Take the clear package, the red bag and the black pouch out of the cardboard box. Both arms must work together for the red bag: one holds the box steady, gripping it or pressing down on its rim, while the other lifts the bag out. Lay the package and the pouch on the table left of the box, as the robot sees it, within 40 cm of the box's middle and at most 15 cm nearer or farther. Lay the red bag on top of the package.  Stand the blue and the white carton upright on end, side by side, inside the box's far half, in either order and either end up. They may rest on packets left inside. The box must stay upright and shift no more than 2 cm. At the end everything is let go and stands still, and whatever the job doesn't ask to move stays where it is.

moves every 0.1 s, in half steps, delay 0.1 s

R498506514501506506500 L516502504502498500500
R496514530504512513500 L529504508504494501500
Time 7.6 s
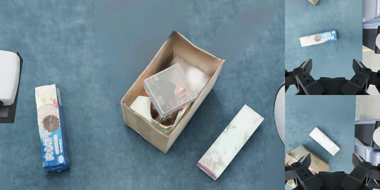C568 R562643298499600499504499400085e568558181 L440644296499600500500500400085e442558178

R493532570508526529500 L570510517508488501500
R491550604510540546500 L606514526512482502500
R491570636513552558500 L641522532516476502500
R492584656512558564500 L659532536518472502500
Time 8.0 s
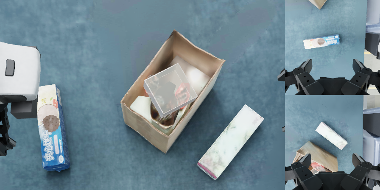C568 R561646309481598508488506401085e570555189 L451643299498600506507506400085e444558179

R491588666512558566500 L664538539518470502500
R492586670512558564500 L666540541518468502500
R496578659511552556500 L664540543518468502500
R500570645510544546500 L668536546516466500500
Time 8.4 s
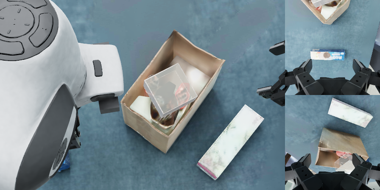C568 R558655328455586523460504408085e573551206 L472646304494599515519516403085e447557182

R502554613508532531500 L671532550516468498500
R503540589507524521500 L671532554516468498500
R505526559505514511500 L662534559516468500500
R505514539503508504500 L658536560514468502500
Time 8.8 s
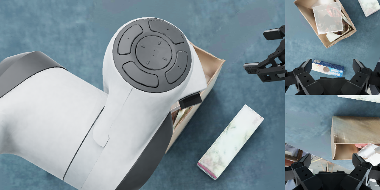C568 R557663342445576535445498417085e572551224 L497650308490596525534527410085e453554191

R505506525 L623550562510474499500
R504504517 L595562563506480497500
R502504514 L553564555501488494500
R502506512 L526562546497492494500
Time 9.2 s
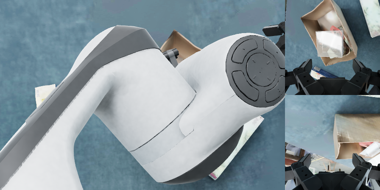C568 R558663345444575536443497418085e571551228 L514655314484594531543535417085e458552206

R503506510 L514544532497496494500
R503506508 L510528519
R503504504 L511514511
L511506507
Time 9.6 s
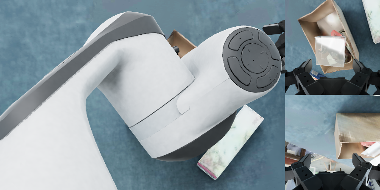C568 R558664346445575537443498418085e571551229 L515661318485594529546533417085e457552216

L509504507
L507506507
L505508505
L503508504
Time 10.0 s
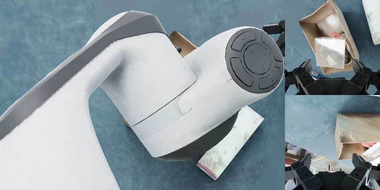C568 R558664346445575537443498418085e571551229 L516661319485594530546534418085e457552217

L502506502
hold
hold
hold
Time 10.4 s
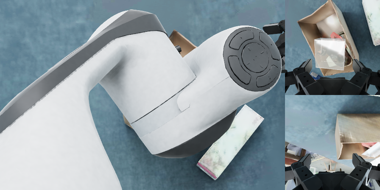C568 R558664346445575537443498418085e571551229 L516662319486594530546533418085e457552218

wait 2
L497510506
L494524513
L491540521
L491552525
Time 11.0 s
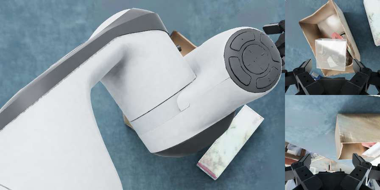C568 R558664346445575537443498418085e571551229 L516662320485594531546534418085e457552220

L496546518
L498542516
L498534516
L498528516494500497500
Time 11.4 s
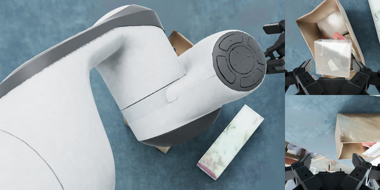C568 R558664346445575537443498418085e571551229 L514669323485594531546534418085e455553228

L498526516494500497500
L498520512494500497500
L499520508491500495500
L499520504487500492500
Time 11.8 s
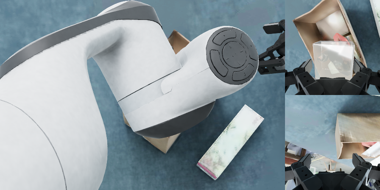C568 R558664346445575537443498418085e571551229 L514672325486595528546531417085e453553233

L500520502483500492500
L500520500479502489500
L500520500477502489500
L500520498477502489500
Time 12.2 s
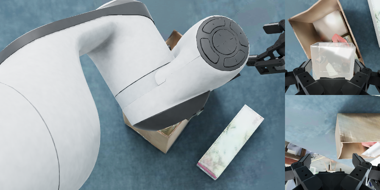C568 R558664346445575537443498418085e571551229 L514674325490597522548524416085e452554236

L498514498483502492500
L499510496487504494500
L499506494490504497500
L499504494492504499500
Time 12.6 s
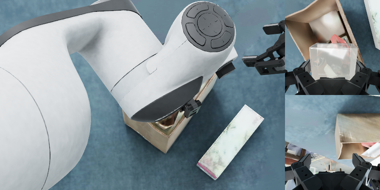C568 R558664346445575537443498418085e571551229 L514676326493598517549518415085e451555239

L499502494494502499500
L499502494494502499500
L499502496
L496502498
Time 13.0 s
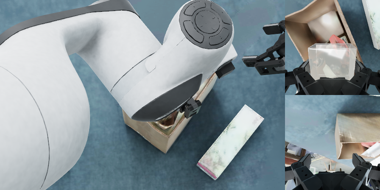C568 R558664346445575537443498418085e571551229 L515676325495599516548516414085e451555239

L496502498
hold
hold
hold
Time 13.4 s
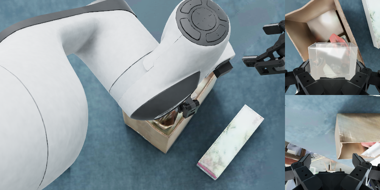C568 R558664346445575537443498418085e571551229 L514676325494599515548515414085e450555239

hold
hold
hold
hold
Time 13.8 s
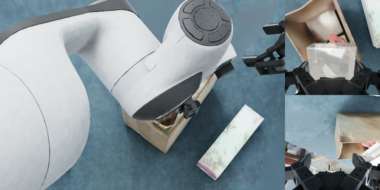C568 R558664346445575537443498418085e571551229 L514676325494599514548515413085e451555239

hold
L500500500500500500460
L500500500500500500460
L500500500500500500460
L500500500500500500460
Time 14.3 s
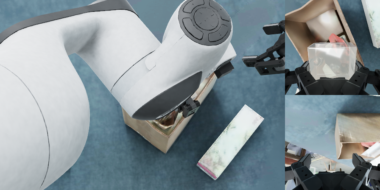C568 R558664346445575537443498418085e571551229 L514676325494599514548515414079e451555239

L500500500500500500460
L500500500500500500460
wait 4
L500482500
L500466500
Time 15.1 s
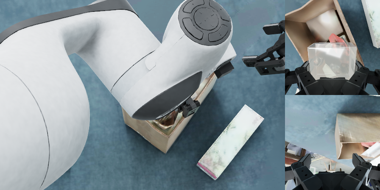C568 R558664346445575537443498418085e571551229 L514676325494599514548515414079e451555238

L478438485498506500490
L453414470500514502490
L404424443499524504490
L361444420501534508490
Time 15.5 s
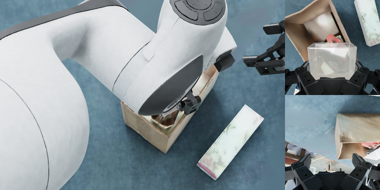C568 R558664346445575537443498418085e571551229 L514670323499600508546508411079e452554233

L325470399501538510490
L312484391499540508490
L315500388499540506490
L323514389498540504490
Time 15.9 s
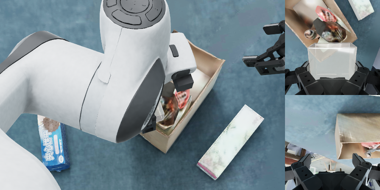C568 R558664346445575537443498418085e571551229 L495666311500600502527502404079e456552210

L361564408500534502490
L396610428502526502490
L437650456504518502490
L467674478504512501490
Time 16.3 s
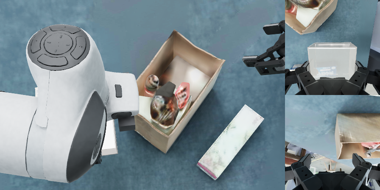C568 R558664346445575537443498418085e571551229 L475674299500600499511499401079e455552200

L485674492502510500490
L492670501502508500490
L497640508
L503614510
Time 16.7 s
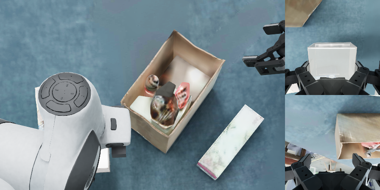C568 R558664346445575537443498418085e571551229 L471700296496600499505499400079e451552221

L509582509501498492490
L510558513503498492490
L508542515505498493490
L506536515505498495490
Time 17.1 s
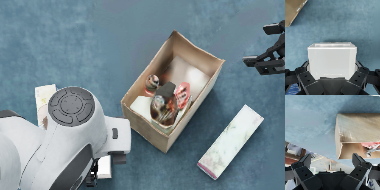C568 R558664346445575537443498418085e571551229 L471710295497600498505498400079e446554238

L509524511505498495490
L511514507505498495490
L513506508507498495490
L511502507506498497490
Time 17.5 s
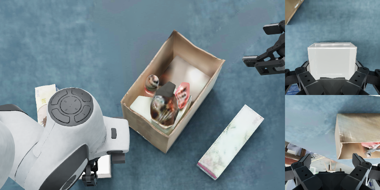C568 R558664346445575537443498418085e571551229 L471714296498600497505497400079e444556244

L509500507506498497490
L509498507506500497490
L505500505504500497490
hold
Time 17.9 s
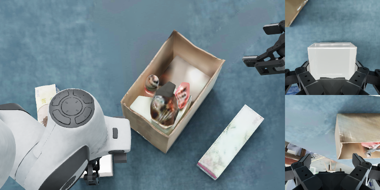C568 R558664346445575537443498418085e571551229 L472714297499600499505499400079e444557245

hold
L499502496
L499500496
L499500496
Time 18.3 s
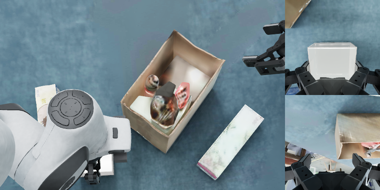C568 R558664346445575537443498418085e571551229 L472714297500600500506500400079e444557245

L499498496
hold
hold
hold
hold
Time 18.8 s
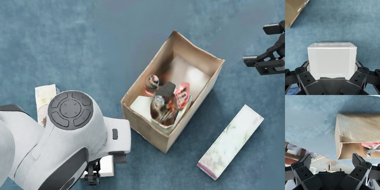C568 R558664346445575537443498418085e571551229 L472714297500600499505499400079e444557245

hold
L498498500502500500514
L498498500502500500507
L498498500502500500507
L498498502
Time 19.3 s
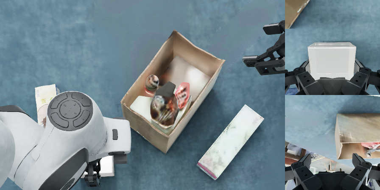C568 R558664346445575537443498418085e571551229 L473714297500600500505500400085e444557245

L496498501
L496498501
L496498501
hold
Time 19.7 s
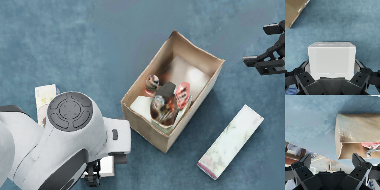C568 R558664346445575537443498418085e571551229 L473714297500600500505500400085e444557245

hold
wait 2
R487506494 L502486498
R475512487 L502472496
R447528475 L503454494
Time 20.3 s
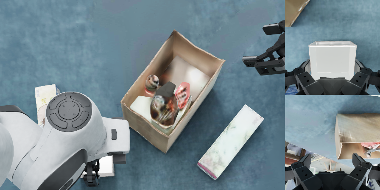C568 R558664346445575537443498418085e571551229 L472713297500600501506501400085e444556244

R423542468 L497442492
R416550491 L492418487496496501500
R421554516 L488396484494488501500
R447546534 L490358485494476499500
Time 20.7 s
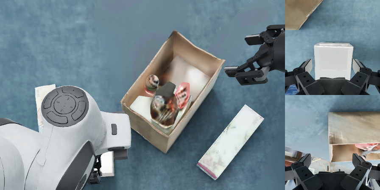C568 R548669342444575535443496418085e569551230 L473706297502600501510500401085e448553232

R470542545 L496328483495468495500
R488528543506502499500 L513306492495460491500
R495516538506502499500 L528296500496456487500
R498508530506502499500 L565322526492446485500
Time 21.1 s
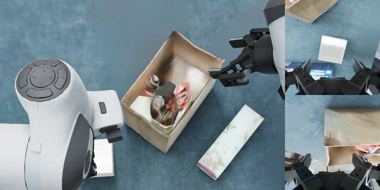C568 R543675344444575535443496418085e566552235 L471680297504600499531498405085e456552204

R497504524506502499500 L599354549488440482500
R497502522506502499500 L634412576482442480500
R497502522506502499500 L653458596478444479500
R496504518 L665492610475448477500
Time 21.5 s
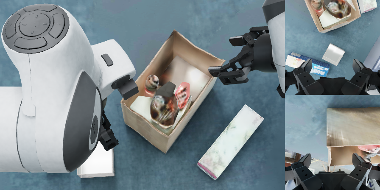C568 R543675346444575536442497418085e566553237 L481662305508600503556498417085e458554195

R496504512 L674510621473450476500
R499504506 L673516631473452476500
L674518637475452475500
R504498501 L654538616479460475500
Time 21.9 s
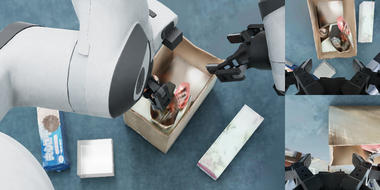C568 R542675347445575537442498418085e565553238 L502660319513599500576490435085e456552216

R504496501 L635560594481470475500
R502496498 L600568557482482480500
L575566530486492484500
L553544515489498489500
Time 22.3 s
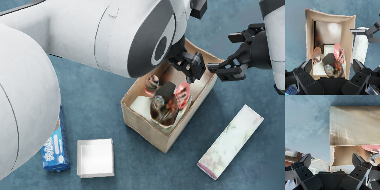C568 R542675348445575538442498419085e565553238 L517668332520598497584481449085e449555240

R499498496 L539522511493500491500
R499498496 L529506510495500493500
L525498509497500494500
L523498509497502496500
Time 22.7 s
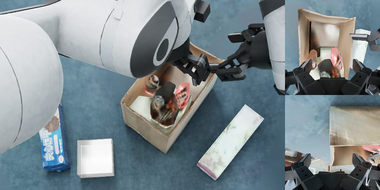C568 R542675348445575538442498419085e565553238 L519671332522597496584479450085e447557246

L521500507497502496500
L520502505497502496500
L514504502
L508504501
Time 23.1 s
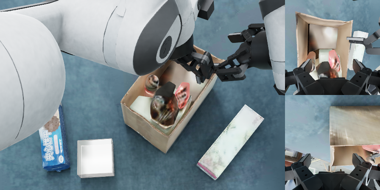C568 R542675348445575538442498419085e565553238 L521671333523597495583478450085e447558247

hold
hold
L496498498
L496496498
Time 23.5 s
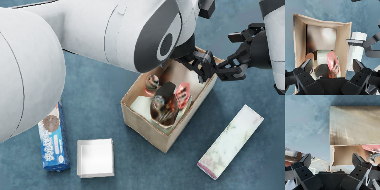C568 R542675348445575538442499419085e565553238 L522671333525597494583476450085e447559249

L497496496
L497496496
L497498496
L494498497
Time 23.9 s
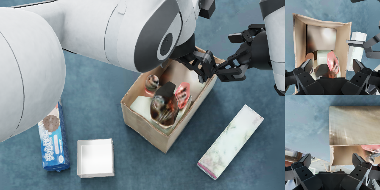C568 R542675347445575538442498419085e565553238 L522671333524597494583476450085e447559249

L496498498
L496496498
L496496499
R493510509500498500460 L498514500500498500460
R486522516500498500460 L502530502500498500460
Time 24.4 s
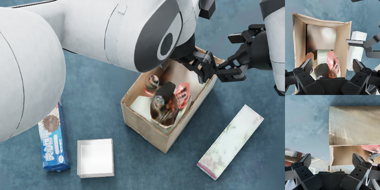C568 R542675347445575538442498419082e565553238 L522671333524597494583476450081e447559249

R477536525500498500460 L506548501500498500460
R470548530500498500460 L512560500500498500465
R471548535500498500462 L516560500500496498475
R473544535500498500472 L520558501501496496484
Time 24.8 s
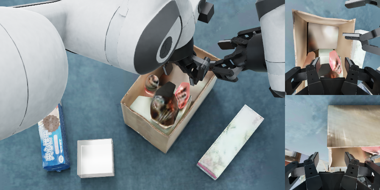C568 R540678348444574538443498418049e564554240 L521675333522597493583478449048e447560250

R477536535500500500481 L520552501503496494494
R480530532500500500490 L518546502503496494500
R482526530 L516542502503496494500
R487520527 L514534502503496494500
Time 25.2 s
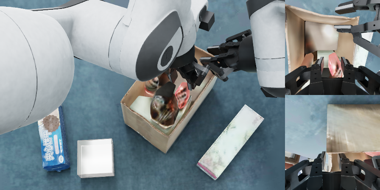C568 R537682349444574537443498418026e562555245 L523681332522597492583477450037e447562254

R489516525 L512530500503496494500
R491514523 L510530497504496497500
R491512521 L507530493504496497500
R491512521 L507530493504496497500
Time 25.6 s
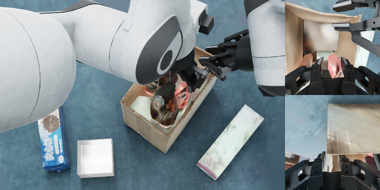C568 R537683350444574537443498418025e561556246 L523683332522597492583477450037e447562255

R492512517 L509526495503496494500
R496510514 L508520499502496496500
R501506508 L508518501502496496500
R505500505 L508516501503496494500
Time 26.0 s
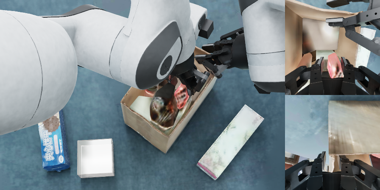C568 R535684352444574537443498418025e560557248 L523684331522597492583477450037e447562255

R506496501 L508516501505498495500
R504494499 L508516501
R501494496 L506510501
R499494496 L504504501
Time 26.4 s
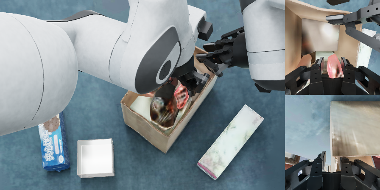C568 R536685353445575537443498418025e560558249 L523686331524597494584477450037e447563256

R497494496
R499494496
R499494496
R501496496
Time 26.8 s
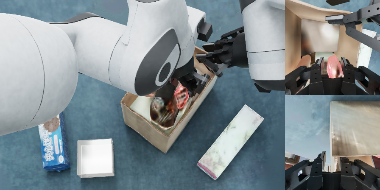C568 R536685353445574537443498418025e560558249 L523686331524597495584476450037e447563256

R501496494
R501498494
R501500494
R501502494
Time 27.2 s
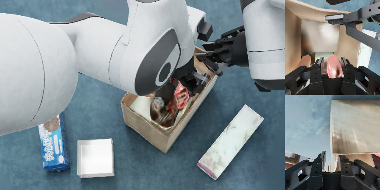C568 R536684353444574538443499418025e560557249 L524686331524597495584476450037e447563256

R501502494
R501502494
R501500496
hold
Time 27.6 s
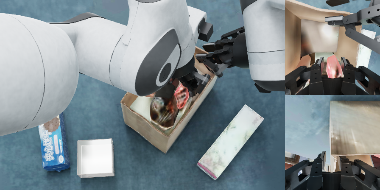C568 R536684353444574537443498418025e560557249 L524686331524597495583476450037e447563256

hold
hold
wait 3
R500502500500500500475 L498500500498500502463
R500502500500500500475 L498500500498500502463
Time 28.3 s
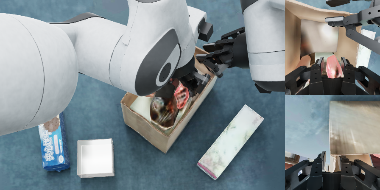C568 R536684352444574537443498418023e560557248 L524686331525597495583476450033e447563256

R500500500500500500477 L500500500498500502467
R500500500500500500487 L500502498498500502473
R498500500500500500494 L500502498498500502473
R498500500500500500494 L500500498498500502473
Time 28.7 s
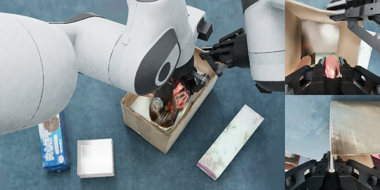C568 R536684352444574537443499418005e560557248 L524686331524597494583476450027e447563256

R498500500500500500494
hold
hold
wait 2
R498504500 L507484507
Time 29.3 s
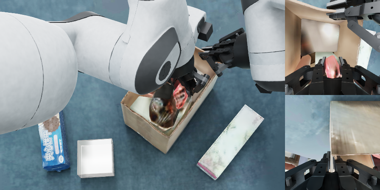C568 R536684352444574537443499418005e560557248 L524686331524597494583476451027e447563256

R498506500 L510468513
R498506500 L510434513
R498506500 L507404511
R498506500 L466398484504496502490
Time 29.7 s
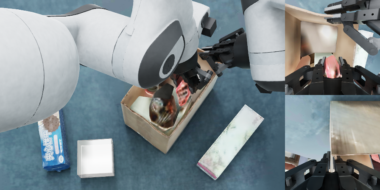C568 R536684352444574537443499418005e560557248 L525683332524597492583476451027e448562255

R498506500 L427400456507492505490
R498506500 L374428426511490511490
R498506500 L335458402512488518490
R498506500 L311482387513486522490
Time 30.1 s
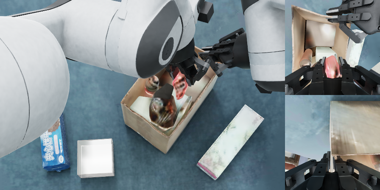C568 R536684352444574538443499418005e560557248 L517670327523597493586476454027e450556239

R498506500 L302494380515486522490
R498506500 L297498381517484522490
R498506500 L299498384519484523490
R498506500 L325538399518486520490
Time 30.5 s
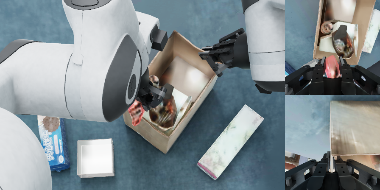C568 R536684352444574538443499418005e560557248 L496671314516599496590484459027e454551219

R498506500 L354578413518486518490
R498506500 L403612441517490512490
R498506500 L440634466515494508490
R498506500 L468620486512496504490
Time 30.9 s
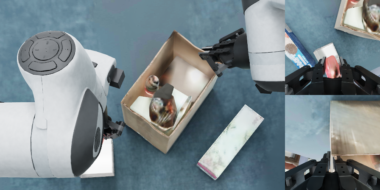C568 R536684352444574538443499418005e560557248 L476683302506600502593495465027e457552208

R498506500 L482604498508498501490
R498506500 L485578506506496501490
R498506500 L484560512506496501490
R498506500 L485548510506496501490
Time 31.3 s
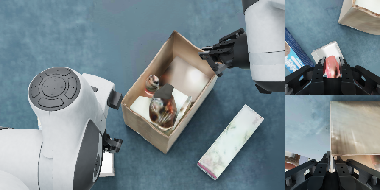C568 R536684352444574538443499418005e560557248 L476695300505600503593496464027e455551218

R498506500 L485542510506498501490
R498506500 L487538508506498499490
R498506500 L487538508506496499490
R498506500 L487528506506496499490
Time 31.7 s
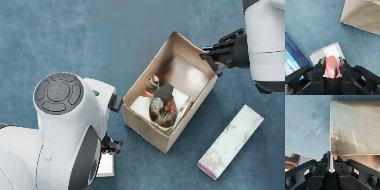C568 R536684352444574538443499418005e560557248 L475700301505600503593496464027e452552227

R498506500 L489518505506496499490
R498506500 L489510505506498499490
R498506500 L489504507508498499490
R498506500 L489500507508498499490
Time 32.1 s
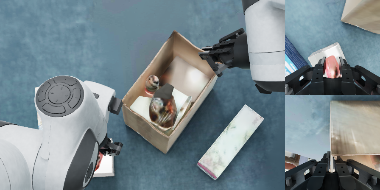C568 R536684352444574538443499418005e560557248 L475703301505600502594496465027e449553231

R498506500 L487500506508498499490
R498506500 L488502502
R498506500 L488502498
R498506500 L492502497
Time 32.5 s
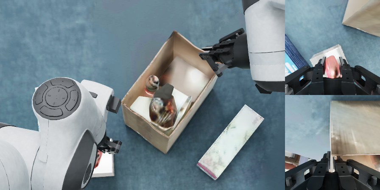C568 R536684352444574538443499418005e560557248 L474703302506600505594496466027e449553231

R498506500 L496500498
R498506500
R498506500
R498506500
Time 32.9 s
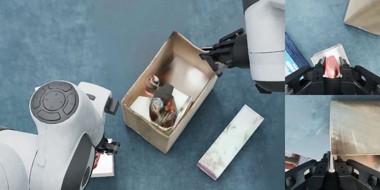C568 R536684352444574538443499418005e560557248 L474703301506600506594497466027e449553232

R498506500
R498506500 L500498500500500502539
R498506500 L500498500500500502539
R498506500 L500498500500500502539
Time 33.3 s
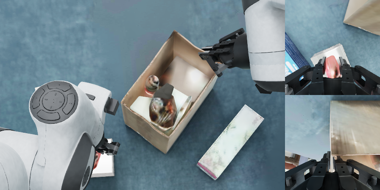C568 R536684352444574538443499418005e560557248 L474703301506600506594496466036e449553232

R498506500 L500498500500500502530
R498506500 L500498500500500502521
R498506500 L500498500500500502512
R498506500
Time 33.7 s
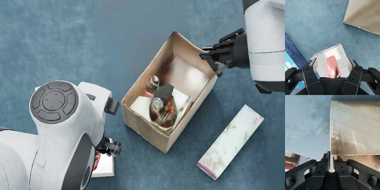C568 R536684352444574538443499418005e560557248 L474703301506600506594497465066e449553231

R498506500
R498506500
R498506500
R498506500
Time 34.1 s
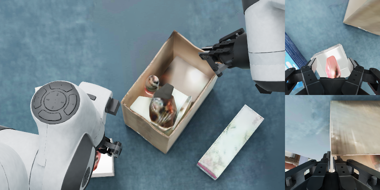C568 R536684352444574538443499418005e560557248 L474703301505600506594497465066e449553231

R498506500
R498506500
R498506500
R498506500 L498484498
R498506500 L496468498
R498506500 L498440498
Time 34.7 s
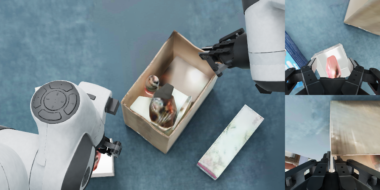C568 R536684352444574538443499418005e560557248 L473703301505600505594497466066e450552229

R498506500 L498416498500500498500
R498506500 L502376500502494496500
R498506500 L502346502503486494500
R498506500 L524330517501476490500
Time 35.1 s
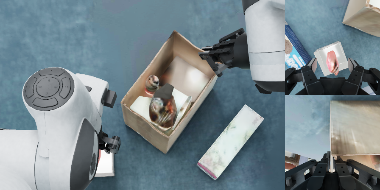C568 R536684352444574538443499418005e560557248 L473690301506600503596495471066e457552213

R498506500 L545324528502468486500
R498506500 L588364550498458484500
R498506500 L624408568495452479500
R498506500 L651458582491452477500
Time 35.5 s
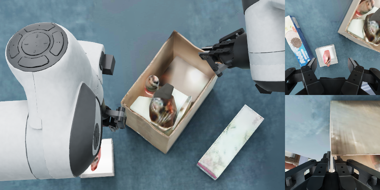C568 R536684352444574538443499418005e560557248 L479669306508600506599493487066e461554198

R498506500 L663492593487452474500
R498506500 L646524589485460474500
R498506500 L624542586487468476500
R498506500 L586554569491480479500
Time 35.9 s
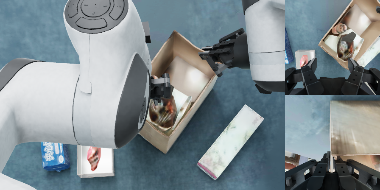C568 R536684352444574538443499418005e560557248 L500664315512599506599487509066e461553207

R498506500 L558558550492488481500
R498506500 L536544535496494485500
R498506500 L525530525498496488500
R498506500 L520514521501498490500
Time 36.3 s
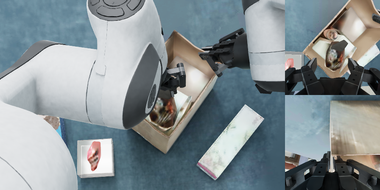C568 R536684352444574538443499418005e560557248 L507671320517599503597483517066e456552222

R498506500 L518506520501498492500
R498506500 L514504518503500494500
R498506500 L514506518503500494500
R498506500 L510506513501500494500
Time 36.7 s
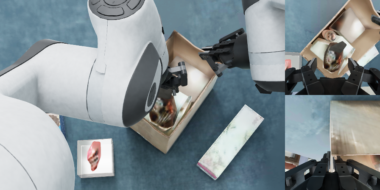C568 R536684352444574538443499418005e560557248 L508671321518598504597482517066e455552224

R498506500 L507508509
R498506500 L503506506
R498506500 L502502502
R498506500
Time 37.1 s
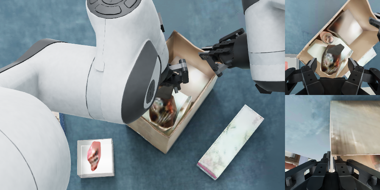C568 R536684352444574538443499418005e560557248 L509672322520598504596479518066e454552227

R498506500
R498506500
R498506500
R498506500 L496498498
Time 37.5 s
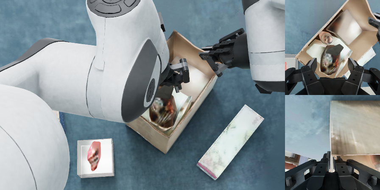C568 R536684352444574538443499418005e560557248 L509672322521598503596479517066e453552228

R498506500 L496498498
R498506500 L496498498
R498506500 L496498498
R498506500 L496498498
R498506500 L499508496499496506500
R498506500 L499516492498492512500
R498506500 L503536490498488514500
R498506500 L509550491497488510500
R498506500 L511550491496490503500
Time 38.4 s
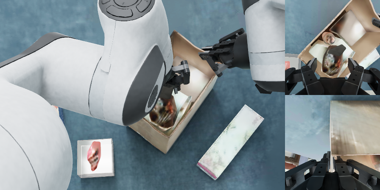C568 R536684352444574538443499418005e560557248 L508673322514599505597485519066e453552228

R498506500 L515552496496494498500
R498506500 L514550498497494496500
R498506500 L514546500497496496500
R498506500 L514542498497496496500
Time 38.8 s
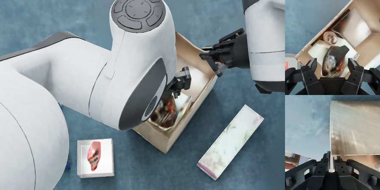C568 R536684352444574538443499418005e560557248 L509679322512599505597488521066e451553234

R498506500 L512536498497496496500
R498506500 L512534500497496496500
R498506500 L510534499497496496500
R498506500 L510534499496496498500
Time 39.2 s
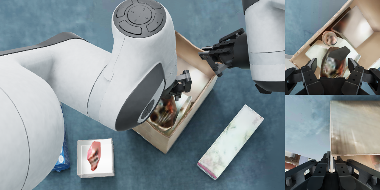C568 R536684352444574538443499418005e560557248 L509682322512599504597487521066e449554238

R498506500 L510532499496496498500
R498506500 L510526499497496496500
R498506500 L510520499499496496500
R498506500 L510516501499496496500
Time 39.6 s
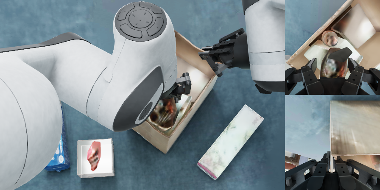C568 R536684352444574538443499418005e560557248 L510684322512599504597487521066e448555241

R498506500 L508514499
R498506500 L508514499
R498506500 L506512499
R498506500 L504510499
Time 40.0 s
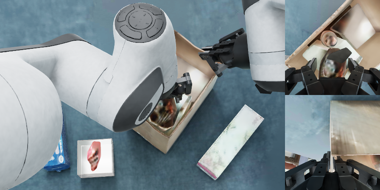C568 R536684352444574538443499418005e560557248 L510685322513599504597487522066e447556242

R498506500 L502506500
R498506500
R498506500
R498506500 L500496502
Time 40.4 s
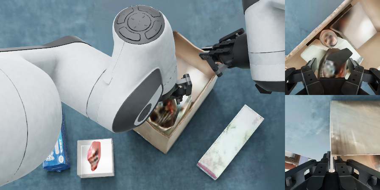C568 R536684353444574538443499418005e560557248 L511687321514599503596486523066e447556243

R498506500 L500496502
R498506500 L500496502
R498506500 L500496502
R498506500 L500496500
R498506500 L500496500
R498506500
R498506500
R498506500 L498498500500500502460
R498506500 L498498500500500502460
R498506500 L498498500500500502460
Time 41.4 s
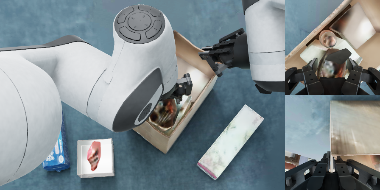C568 R536684353444574538443499418005e560557248 L511686322514599504596486522057e447556243

R498506500 L498498498500500502460
R498506500 L496498498500500502460
R498506500 L496498498500500502460
R498506500 L496498498
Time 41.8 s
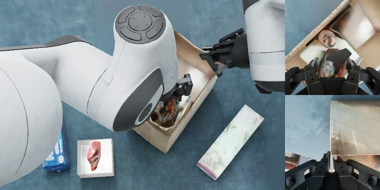C568 R536684353444574538443499418005e560557248 L511686322514599504596486522057e447556243

R498506500 L496500498
R498506500 L496500498
R498506500 L496500498
R498506500 L496482498
R498506500 L496464499
R498506500 L496420501
R498506500 L496380503
R498506500 L451388534500516498490
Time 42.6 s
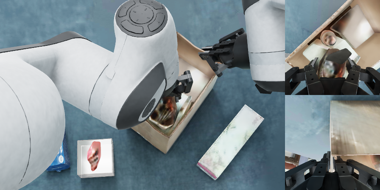C568 R536684353444574538443499418005e560557248 L511679322513599502596486524057e449554237

R498506500 L405414563502528500490
R498506500 L366454588502536500490
R498506500 L350486602499538496490
R498506500 L349508606495540493490
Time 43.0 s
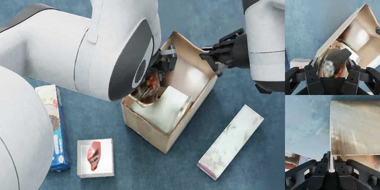C568 R536684353444574538443499418005e560557248 L498667330510599504599490513057e451552229

R498506500 L357520609493542491490
R498506500 L387564598493540491490
R498506500 L410606589493538489490
R498506500 L456654561493530489490
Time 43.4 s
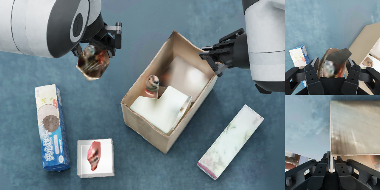C568 R536684353444574538443499418005e560557248 L473669344508600502600492496057e443555238

R498506500 L490686543496522487490
R498506500 L516692530498516486490
R498506500 L527686524500512486490
R498506500 L527652522502506488490
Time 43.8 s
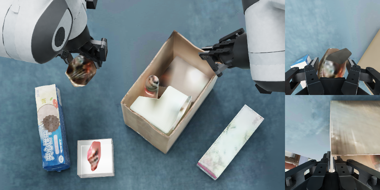C568 R536684353444574538443499418005e560557248 L467695347510599497598490485057e433563256

R498506500 L523620523501504490490
R498506500 L519586525503502492490
R498506500 L515562526505500495490
R498506500 L513550524505500495490
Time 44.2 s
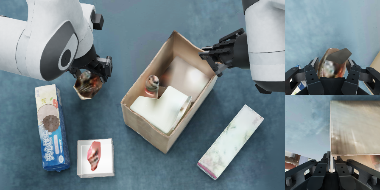C568 R536684353444574538443499418005e560557248 L468708347511599496598488483057e430570265

R498506500 L513546522505500495490
R498506500 L514538520505500495490
R498506500 L514530518505498493490
R498506500 L514524516503498492490
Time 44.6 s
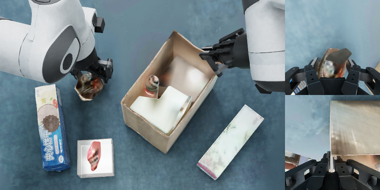C568 R536684353444574538443499418005e560557248 L468712348511599496598489483057e431573268

R498506500 L514520516503498492490
R498506500 L512518516503498494490
R498506500 L512520516503498494490
R498506500 L512518514503500494490
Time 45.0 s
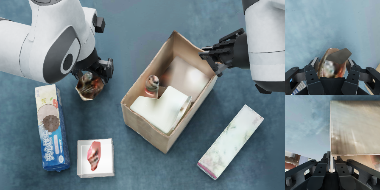C568 R536684353444574538443499418005e560557248 L468712349511599497598488483057e430573269

R498506500 L509516509
R498506500 L505510505
R498506500
R498506500 L498496502
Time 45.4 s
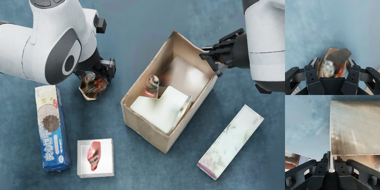C568 R536684353444574538443499418005e560557248 L470715350514599497598486484057e430576271

R498506500 L498494500
R498506500 L498494500
R498506500 L499494496
R498506500 L499494496
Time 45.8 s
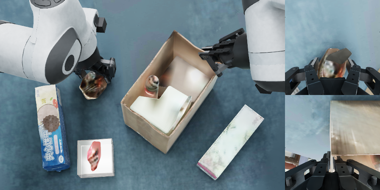C568 R536684353444574538443499418005e560557248 L470715350514599498598486483057e429576271

R498506500 L499496496
R498506500 L499496496
R498506500 L499496496
R498506500 L499496496
R498506500498500500540 L499496496500500500528
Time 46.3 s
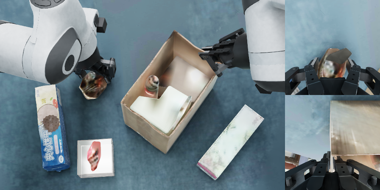C568 R536684353444574538443499418005e560557249 L470715350514599498598486483057e429576271

R498506500498500500540 L497496496500500500528
R498506500498500500540 L497496496500498500528
R503498504500500500540 L499498494500498500521
R507486511502502500540 L499500494498498500512
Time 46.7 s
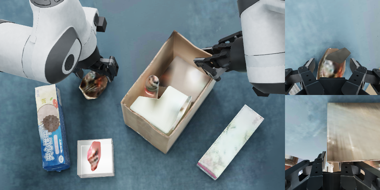C568 R535687351444575536444497417033e559558250 L470714351514599498598486482082e430576271

R509480511502502500540 L499500494
R509480511502502500540 L499502496
R509480511502502500534
R509484509502502500525
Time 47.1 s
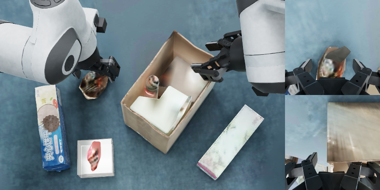C568 R535686352444574536443497418068e559558250 L470715350513599498598486482085e430575271

R510488503502502500516
R508492499500500498507
R506496497
R503500494
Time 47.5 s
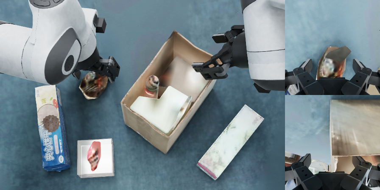C568 R536684353444574538443498418085e560558249 L470715350514599498598486483085e430575271

R501504494
R501504494
R501504494
R501504494
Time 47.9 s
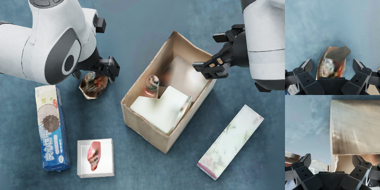C568 R536684353444574537443498418085e560557249 L470715350514599498598486483085e430575271

R501504496
R511488489 L498480500
R520474484 L496462499
R538452471490508501500 L483430490496498501500
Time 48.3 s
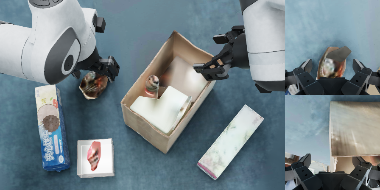C568 R536685352444575536444498417085e560557248 L469714350514599498598486484085e430575270

R553436460479516503500 L470402480492494503500
R554440453459530505500 L437398442477480507500
R547450450444542509500 L407404405464468512500
R533468446430550511500 L385432376456460517500
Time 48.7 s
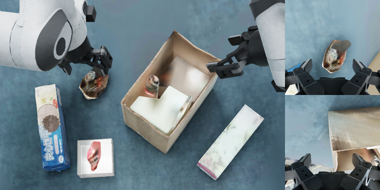C568 R544678348448580531436488424085e564554242 L464702347513599491599487492085e430569263

R527482447422554512500 L374456365455456518500
R527494449416556509500 L397500378463462518500
R530500455414556507500 L423532393470468514500
R533508462415558503500 L463550427481480510500
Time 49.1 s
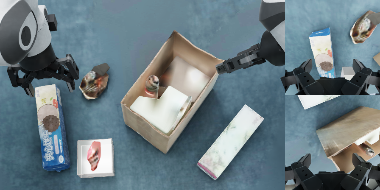C568 R549675338451587509419459459085e567553237 L444696328508595471599497516085e431562254

R536516468415558501500 L490554452489488507500
R538536469416558495500 L503538478496494503500
R540552471415558489500 L506528499
R542570469416558481500 L505520509
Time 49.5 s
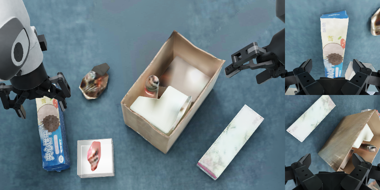C568 R554677331452587491413451499085e568554240 L443701320508594466598499521085e430562253

R542584469416556477500 L502518514
R540594469417554473500 L502518514
R541602467417552471500 L502518514
R526604467427544473500 L502518512
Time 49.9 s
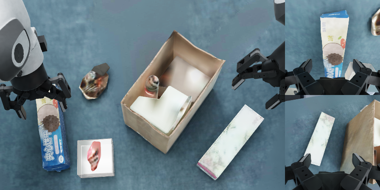C568 R560687323455584469414470542085e566559252 L443701320508594466598499521085e430562253

R514602468439538476500 L501514508
R499584476456526482500 L501510506
R488564482471516490500 L499504506
R482534498484508496500 L497498506
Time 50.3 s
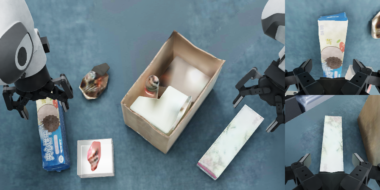C568 R563702316459579454423496563085e563566264 L443703321507594467598500521085e430563255

R481514510492504501500 L497496506
R482502518 L498496504
R484500518
R484500516
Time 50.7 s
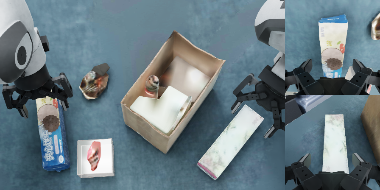C568 R563705315460578451424501565085e562568267 L443703322507594467598500521085e429563255

R484500514
R486502512
R489506511
R493506507
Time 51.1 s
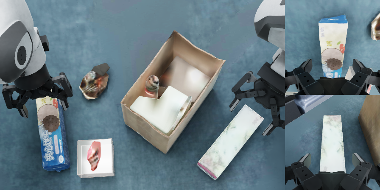C568 R562704316459577451424501565085e562569268 L443703322507594467598500521085e429563255

R498504504
R500502500
hold
hold
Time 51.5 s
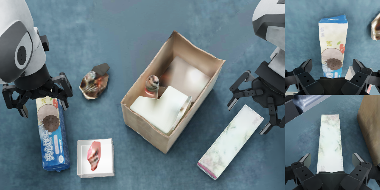C568 R561705317458576451425501566085e561570269 L443703322507594467598500521085e429563255

hold
hold
hold
hold
hold
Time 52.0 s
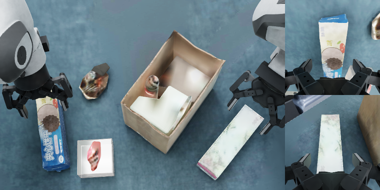C568 R561705317458576451424501565085e561570269 L443703322507594467598500521085e429563255

hold
hold
R497510490 L500512498
R494522481 L501524494
R489532474 L501536490
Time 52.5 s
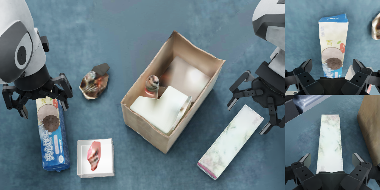C568 R561705317458576451424500565085e561570269 L443704322507594467598500521085e429563255

R485540472 L502542488
R485544476 L503542490
R484544482 L505540495
R490538487 L504530497
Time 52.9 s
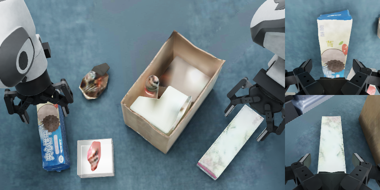C568 R559708313456575450425500566085e561570269 L443708319507593464598500520085e428565258

R491534491504498497500 L504526499506500503500
R493532491504498497500 L502522498506500503500
R493532491505498495500 L502522498506498503500
R491534489503500494500 L504524499506498501500
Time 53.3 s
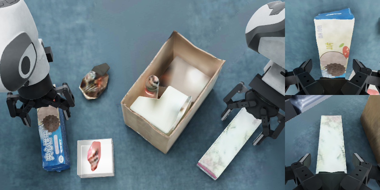C568 R558710312456575450424499565085e560571270 L443711319507593464598500519085e428566259

R493532489 L502522498508498501500
R495528491 L502518500508498501500
R499524496 L502514500506498501500
R500522498 L502510502506498501500
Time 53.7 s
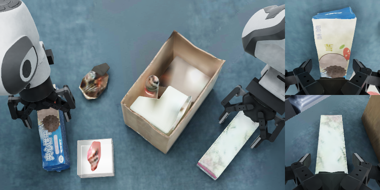C568 R557712310456575450424500565085e560571270 L443712318507593464598500519085e427567260

R500520500 L502508502506498501500
R498518498 L501508504506498501500
R498512498 L502508502506498503500
R498506498 L502506500
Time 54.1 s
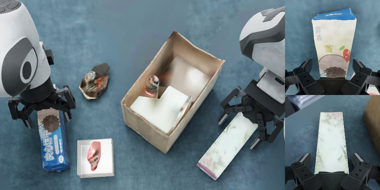C568 R557714310458576451424500565085e559572271 L443713318507594466598500520085e427567260

hold
hold
hold
L498496500
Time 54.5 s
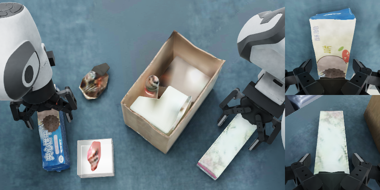C568 R556715310458576451424501565085e559572271 L444714318507594467598500520085e428567260

L498496500
L498496500
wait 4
R502498502500500500460 L498496500500500500460
R502498502500500500460 L498496500500500500460
R502498502500500500460 L498496500500500500460
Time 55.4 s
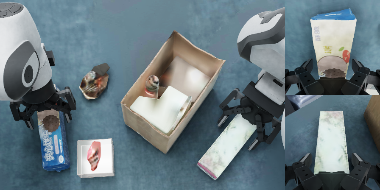C568 R556715310458576451424501565073e559572271 L444714318507594467598500520072e428567260

R502498502500500500460 L500498498500500500460
R502498502500500500460 L500498498500500500460
R502498502500500500460 L500500498498500500460
R500498500500500500460 L501502496498500498460
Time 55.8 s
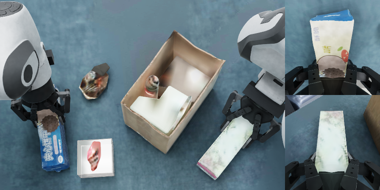C568 R557715310458577451424500565053e559572271 L443713319506594467598501520046e428566260

R500498500500500500460 L501502496498500498460
R500498500500500500460 L500502498498500498460
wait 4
R500480500504498502490 L502484498499504496490
R500462500507494505490 L502466496497508492490
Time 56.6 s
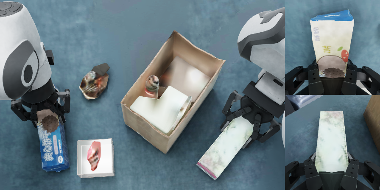C568 R556715310458577451424500565053e559571270 L443713319506594467598501520046e428566259

R500414500515488512490 L502420496498520484490
R503372494522484517490 L504374501499528478490
R501336492540472521490 L520336515505544464490
R495314491555462525490 L533316524510556453490
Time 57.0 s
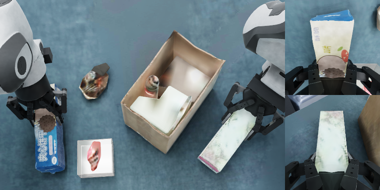C568 R556705314457579456422491561053e561566263 L444706317512593464599492511046e429563255

R487322492567452527490 L556330535519564444490
R483340492578448524490 L570354539524566439490
R482366496582446521490 L581380543524568435490
R482384496584446519490 L585396543525568433490
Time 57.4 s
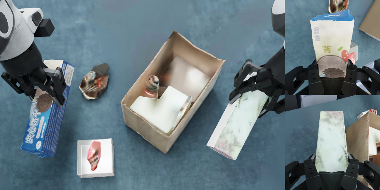C568 R554677319452585478414460531053e569554237 L452681323529590466589462475046e433557245

R478394499587444517490 L587404547525568429490
R473398505587444517490 L588404552525568429490
R466402512587446517490 L588404556525568427490
R459406519589446517490 L589404560524568424490
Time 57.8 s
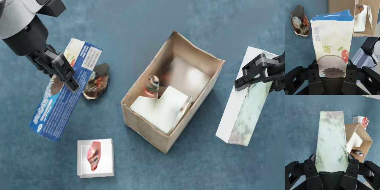C568 R552660322448585501415449487053e575551217 L464667327546582464558442443046e433558245

R450418528589446513490 L593408562524568424490
R445430535590448509490 L595412564524568422490
R431452548589450501490 L605418566528564421490
R422472559588452493490 L613424565530562419490
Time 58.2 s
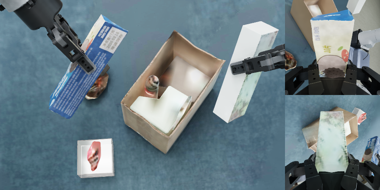C568 R547649328441578522425458449053e580552207 L476656332557570457520438424046e429561251

R420490558580458488490 L625436562535558418490
R424504557570464485490 L636448560537554418490
R442510545552474486490 L650462555541548418490
R461514537538480489490 L661474553543544417490
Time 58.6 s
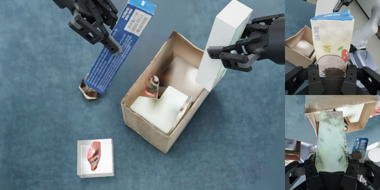C568 R535644336437567540438487423053e583552208 L493648339567556451475455414046e425569262

R481514526521488491490 L651482550540536424490
R493508521513494494490 L639488552537528432490
R498504518506498497490 L607488548529518447490
R498502516 L579488544521512458490
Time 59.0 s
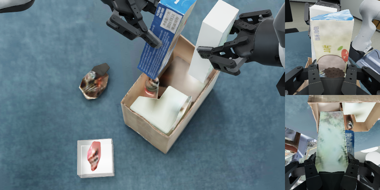C568 R532646338437565543442498418053e584552211 L513647342573542446447485416046e424579272

R496502516 L550486537513506473490
R494502515 L530484532508502483490
R494502513 L519484527505498489490
R495504509 L515484522503498492490
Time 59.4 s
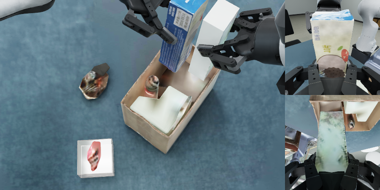C568 R532646339437564544442499418053e584552212 L519648345575536445442497419046e424584277

R499504506 L516484518503498494490
L516486516503498494490
L514488514
L511494511
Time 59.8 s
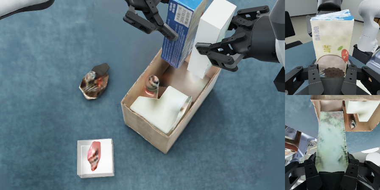C568 R531646341437565544442500418053e583552214 L520646346576535446442499418046e424585277

L507500507
L503502504
R499498496
R499498496
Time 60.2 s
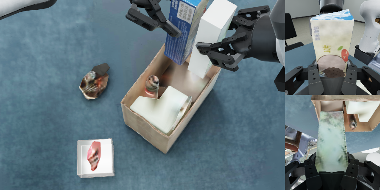C568 R531646341438565544442500418053e583552214 L521646347577534446443500418046e424586278

R499498496
R499498496
R499498496
R496512499 L500514502496500499490
R492528501 L497528508492500499490
R492558501 L497558508490500499490
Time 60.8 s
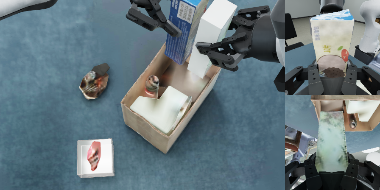C568 R531646341437563545442500418053e582552215 L521646347577534446443500418046e424588279

R494588501 L497584510490500499490
R500582502 L497576506492500499490
R502586502497498494490 L497578506
R501578504 L496574503
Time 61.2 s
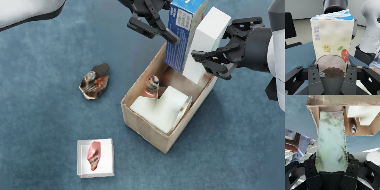C568 R530655340437563545442500419053e580551220 L521655348578530446444497417046e424592282

R499572506 L494570503
R499554508 L492554503
R497546510 L492548503504504502490
R496538512 L492544503504504502490
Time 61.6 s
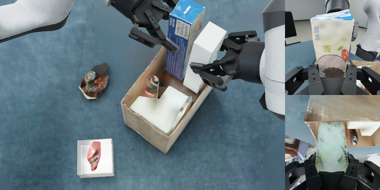C568 R531664339438565545442500419053e575551225 L522663348579528446444496417046e424596284

R495534511 L490542503503504504490
R496530512 L490540501503504504490
R497526510 L490536501503504504490
R497524510 L492534501504504502490
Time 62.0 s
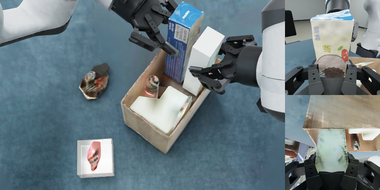C568 R531669340438565545442501419053e572551229 L522667348579528445444496417046e424599285

R495524509 L492534501504504502490
R495526509 L490534501505504505490
R495524509 L490532501505504505490
R495518507 L490524501505504505490
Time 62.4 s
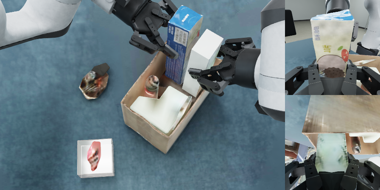C568 R531672340438565545442501419053e569551231 L522671348579528445444495417046e425600286

R497512508 L490518499505504505490
R497508508 L490516499503504504490
R495506507 L490514499503504504490
R495504507 L492512499504504502490
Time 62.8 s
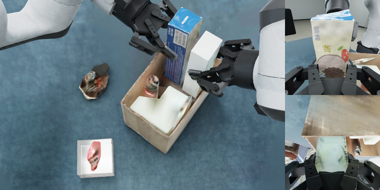C568 R531673340438565544442501419053e568552232 L522672349579528445444496417046e425601286

R497506506 L494508499
R499506504 L496502499
R500504502
hold
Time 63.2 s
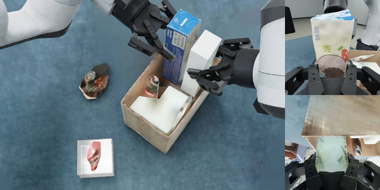C568 R530673341437564544443500418053e567552233 L521673349578530445443496418046e425601287

L496498498
L499498496
L499498496
L499498496
L498498498
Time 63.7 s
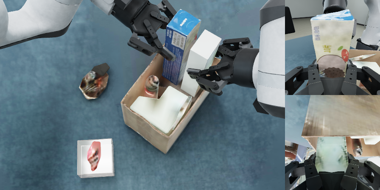C568 R530673341437564544443500418053e567552233 L521673349578530445443496418046e425601287

hold
hold
R500500498500500500532 L500498498500500500539
R500500498500500500532 L500500498500500500539
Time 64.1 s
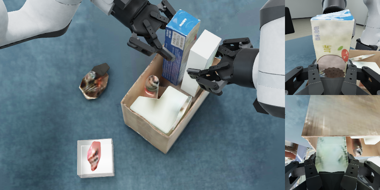C568 R530673341437564544443500418053e567552233 L521673349578530444443496418046e425601287

R500500498500500500532 L500500498500500500539
R500500498500500500525 L500500500500500500531
R500500498500500500516 L500500500500500500522
R500500498500500500507 L500500500500500500513
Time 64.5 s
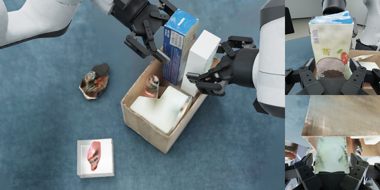C568 R530673341437564544443500418081e567552233 L521673348577530444442496418077e425601287

R500500498
R500500498
R500500498
R500500498
R500500498
R500500498
R500500498
R500500498
R509490491 L487494510
R520478484 L473490519
R536462472 L449480534
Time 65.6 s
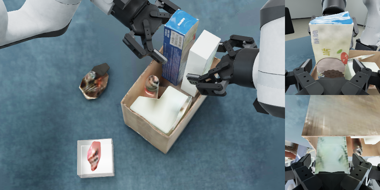C568 R530673341437564544443500418085e569552232 L520672349577530444442497418085e425601287

R554448458 L432472544
R563426431 L424452527
R568408410 L423436506
R561404401 L439440490
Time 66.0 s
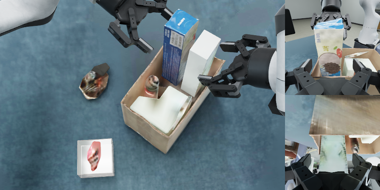C568 R537668337437565543444500417085e576552224 L511668353577530444442498419085e423601286

R549404399 L456444480
R535422416 L478458479
R527444431 L495472477497498506500
R516468454 L503484478496498503500
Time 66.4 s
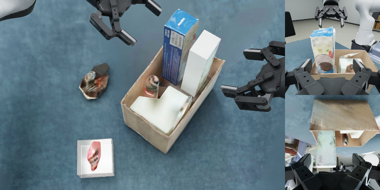C568 R544655326436563543444499417085e589554203 L504662354577530444442499419085e420599284

R510488469 L505488480496498503500
R506500481497502496500 L504490484496496503500
R505504489497502494500 L502490486496496503500
R507506491497502494500 L502490488
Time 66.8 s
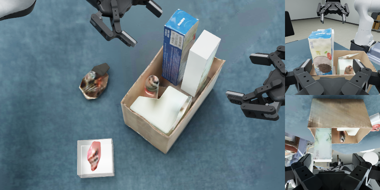C568 R545652322435562544443500418085e591557194 L504661352577530443441498419085e420597284

R507504493497502494500 L501492494
R509502495497502494500 L502496498
R506502497 L504500502
R504500499 L505502505
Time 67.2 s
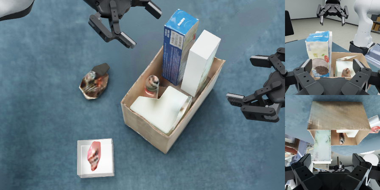C568 R545652321437564543443500418085e590557193 L504659350577530444442496419085e420595282

L503504504
L503502504
L501502504
hold
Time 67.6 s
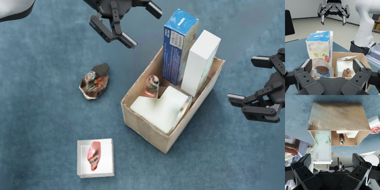C568 R545652321437565544443500418085e590557193 L504660351577530444443496418085e419594282

hold
hold
hold
hold
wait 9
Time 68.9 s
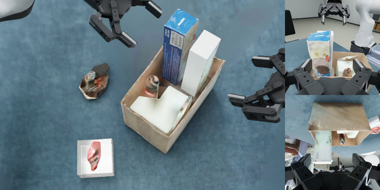C568 R546652321437565544443500418085e590557193 L504660351578530445443496418085e419595282

done
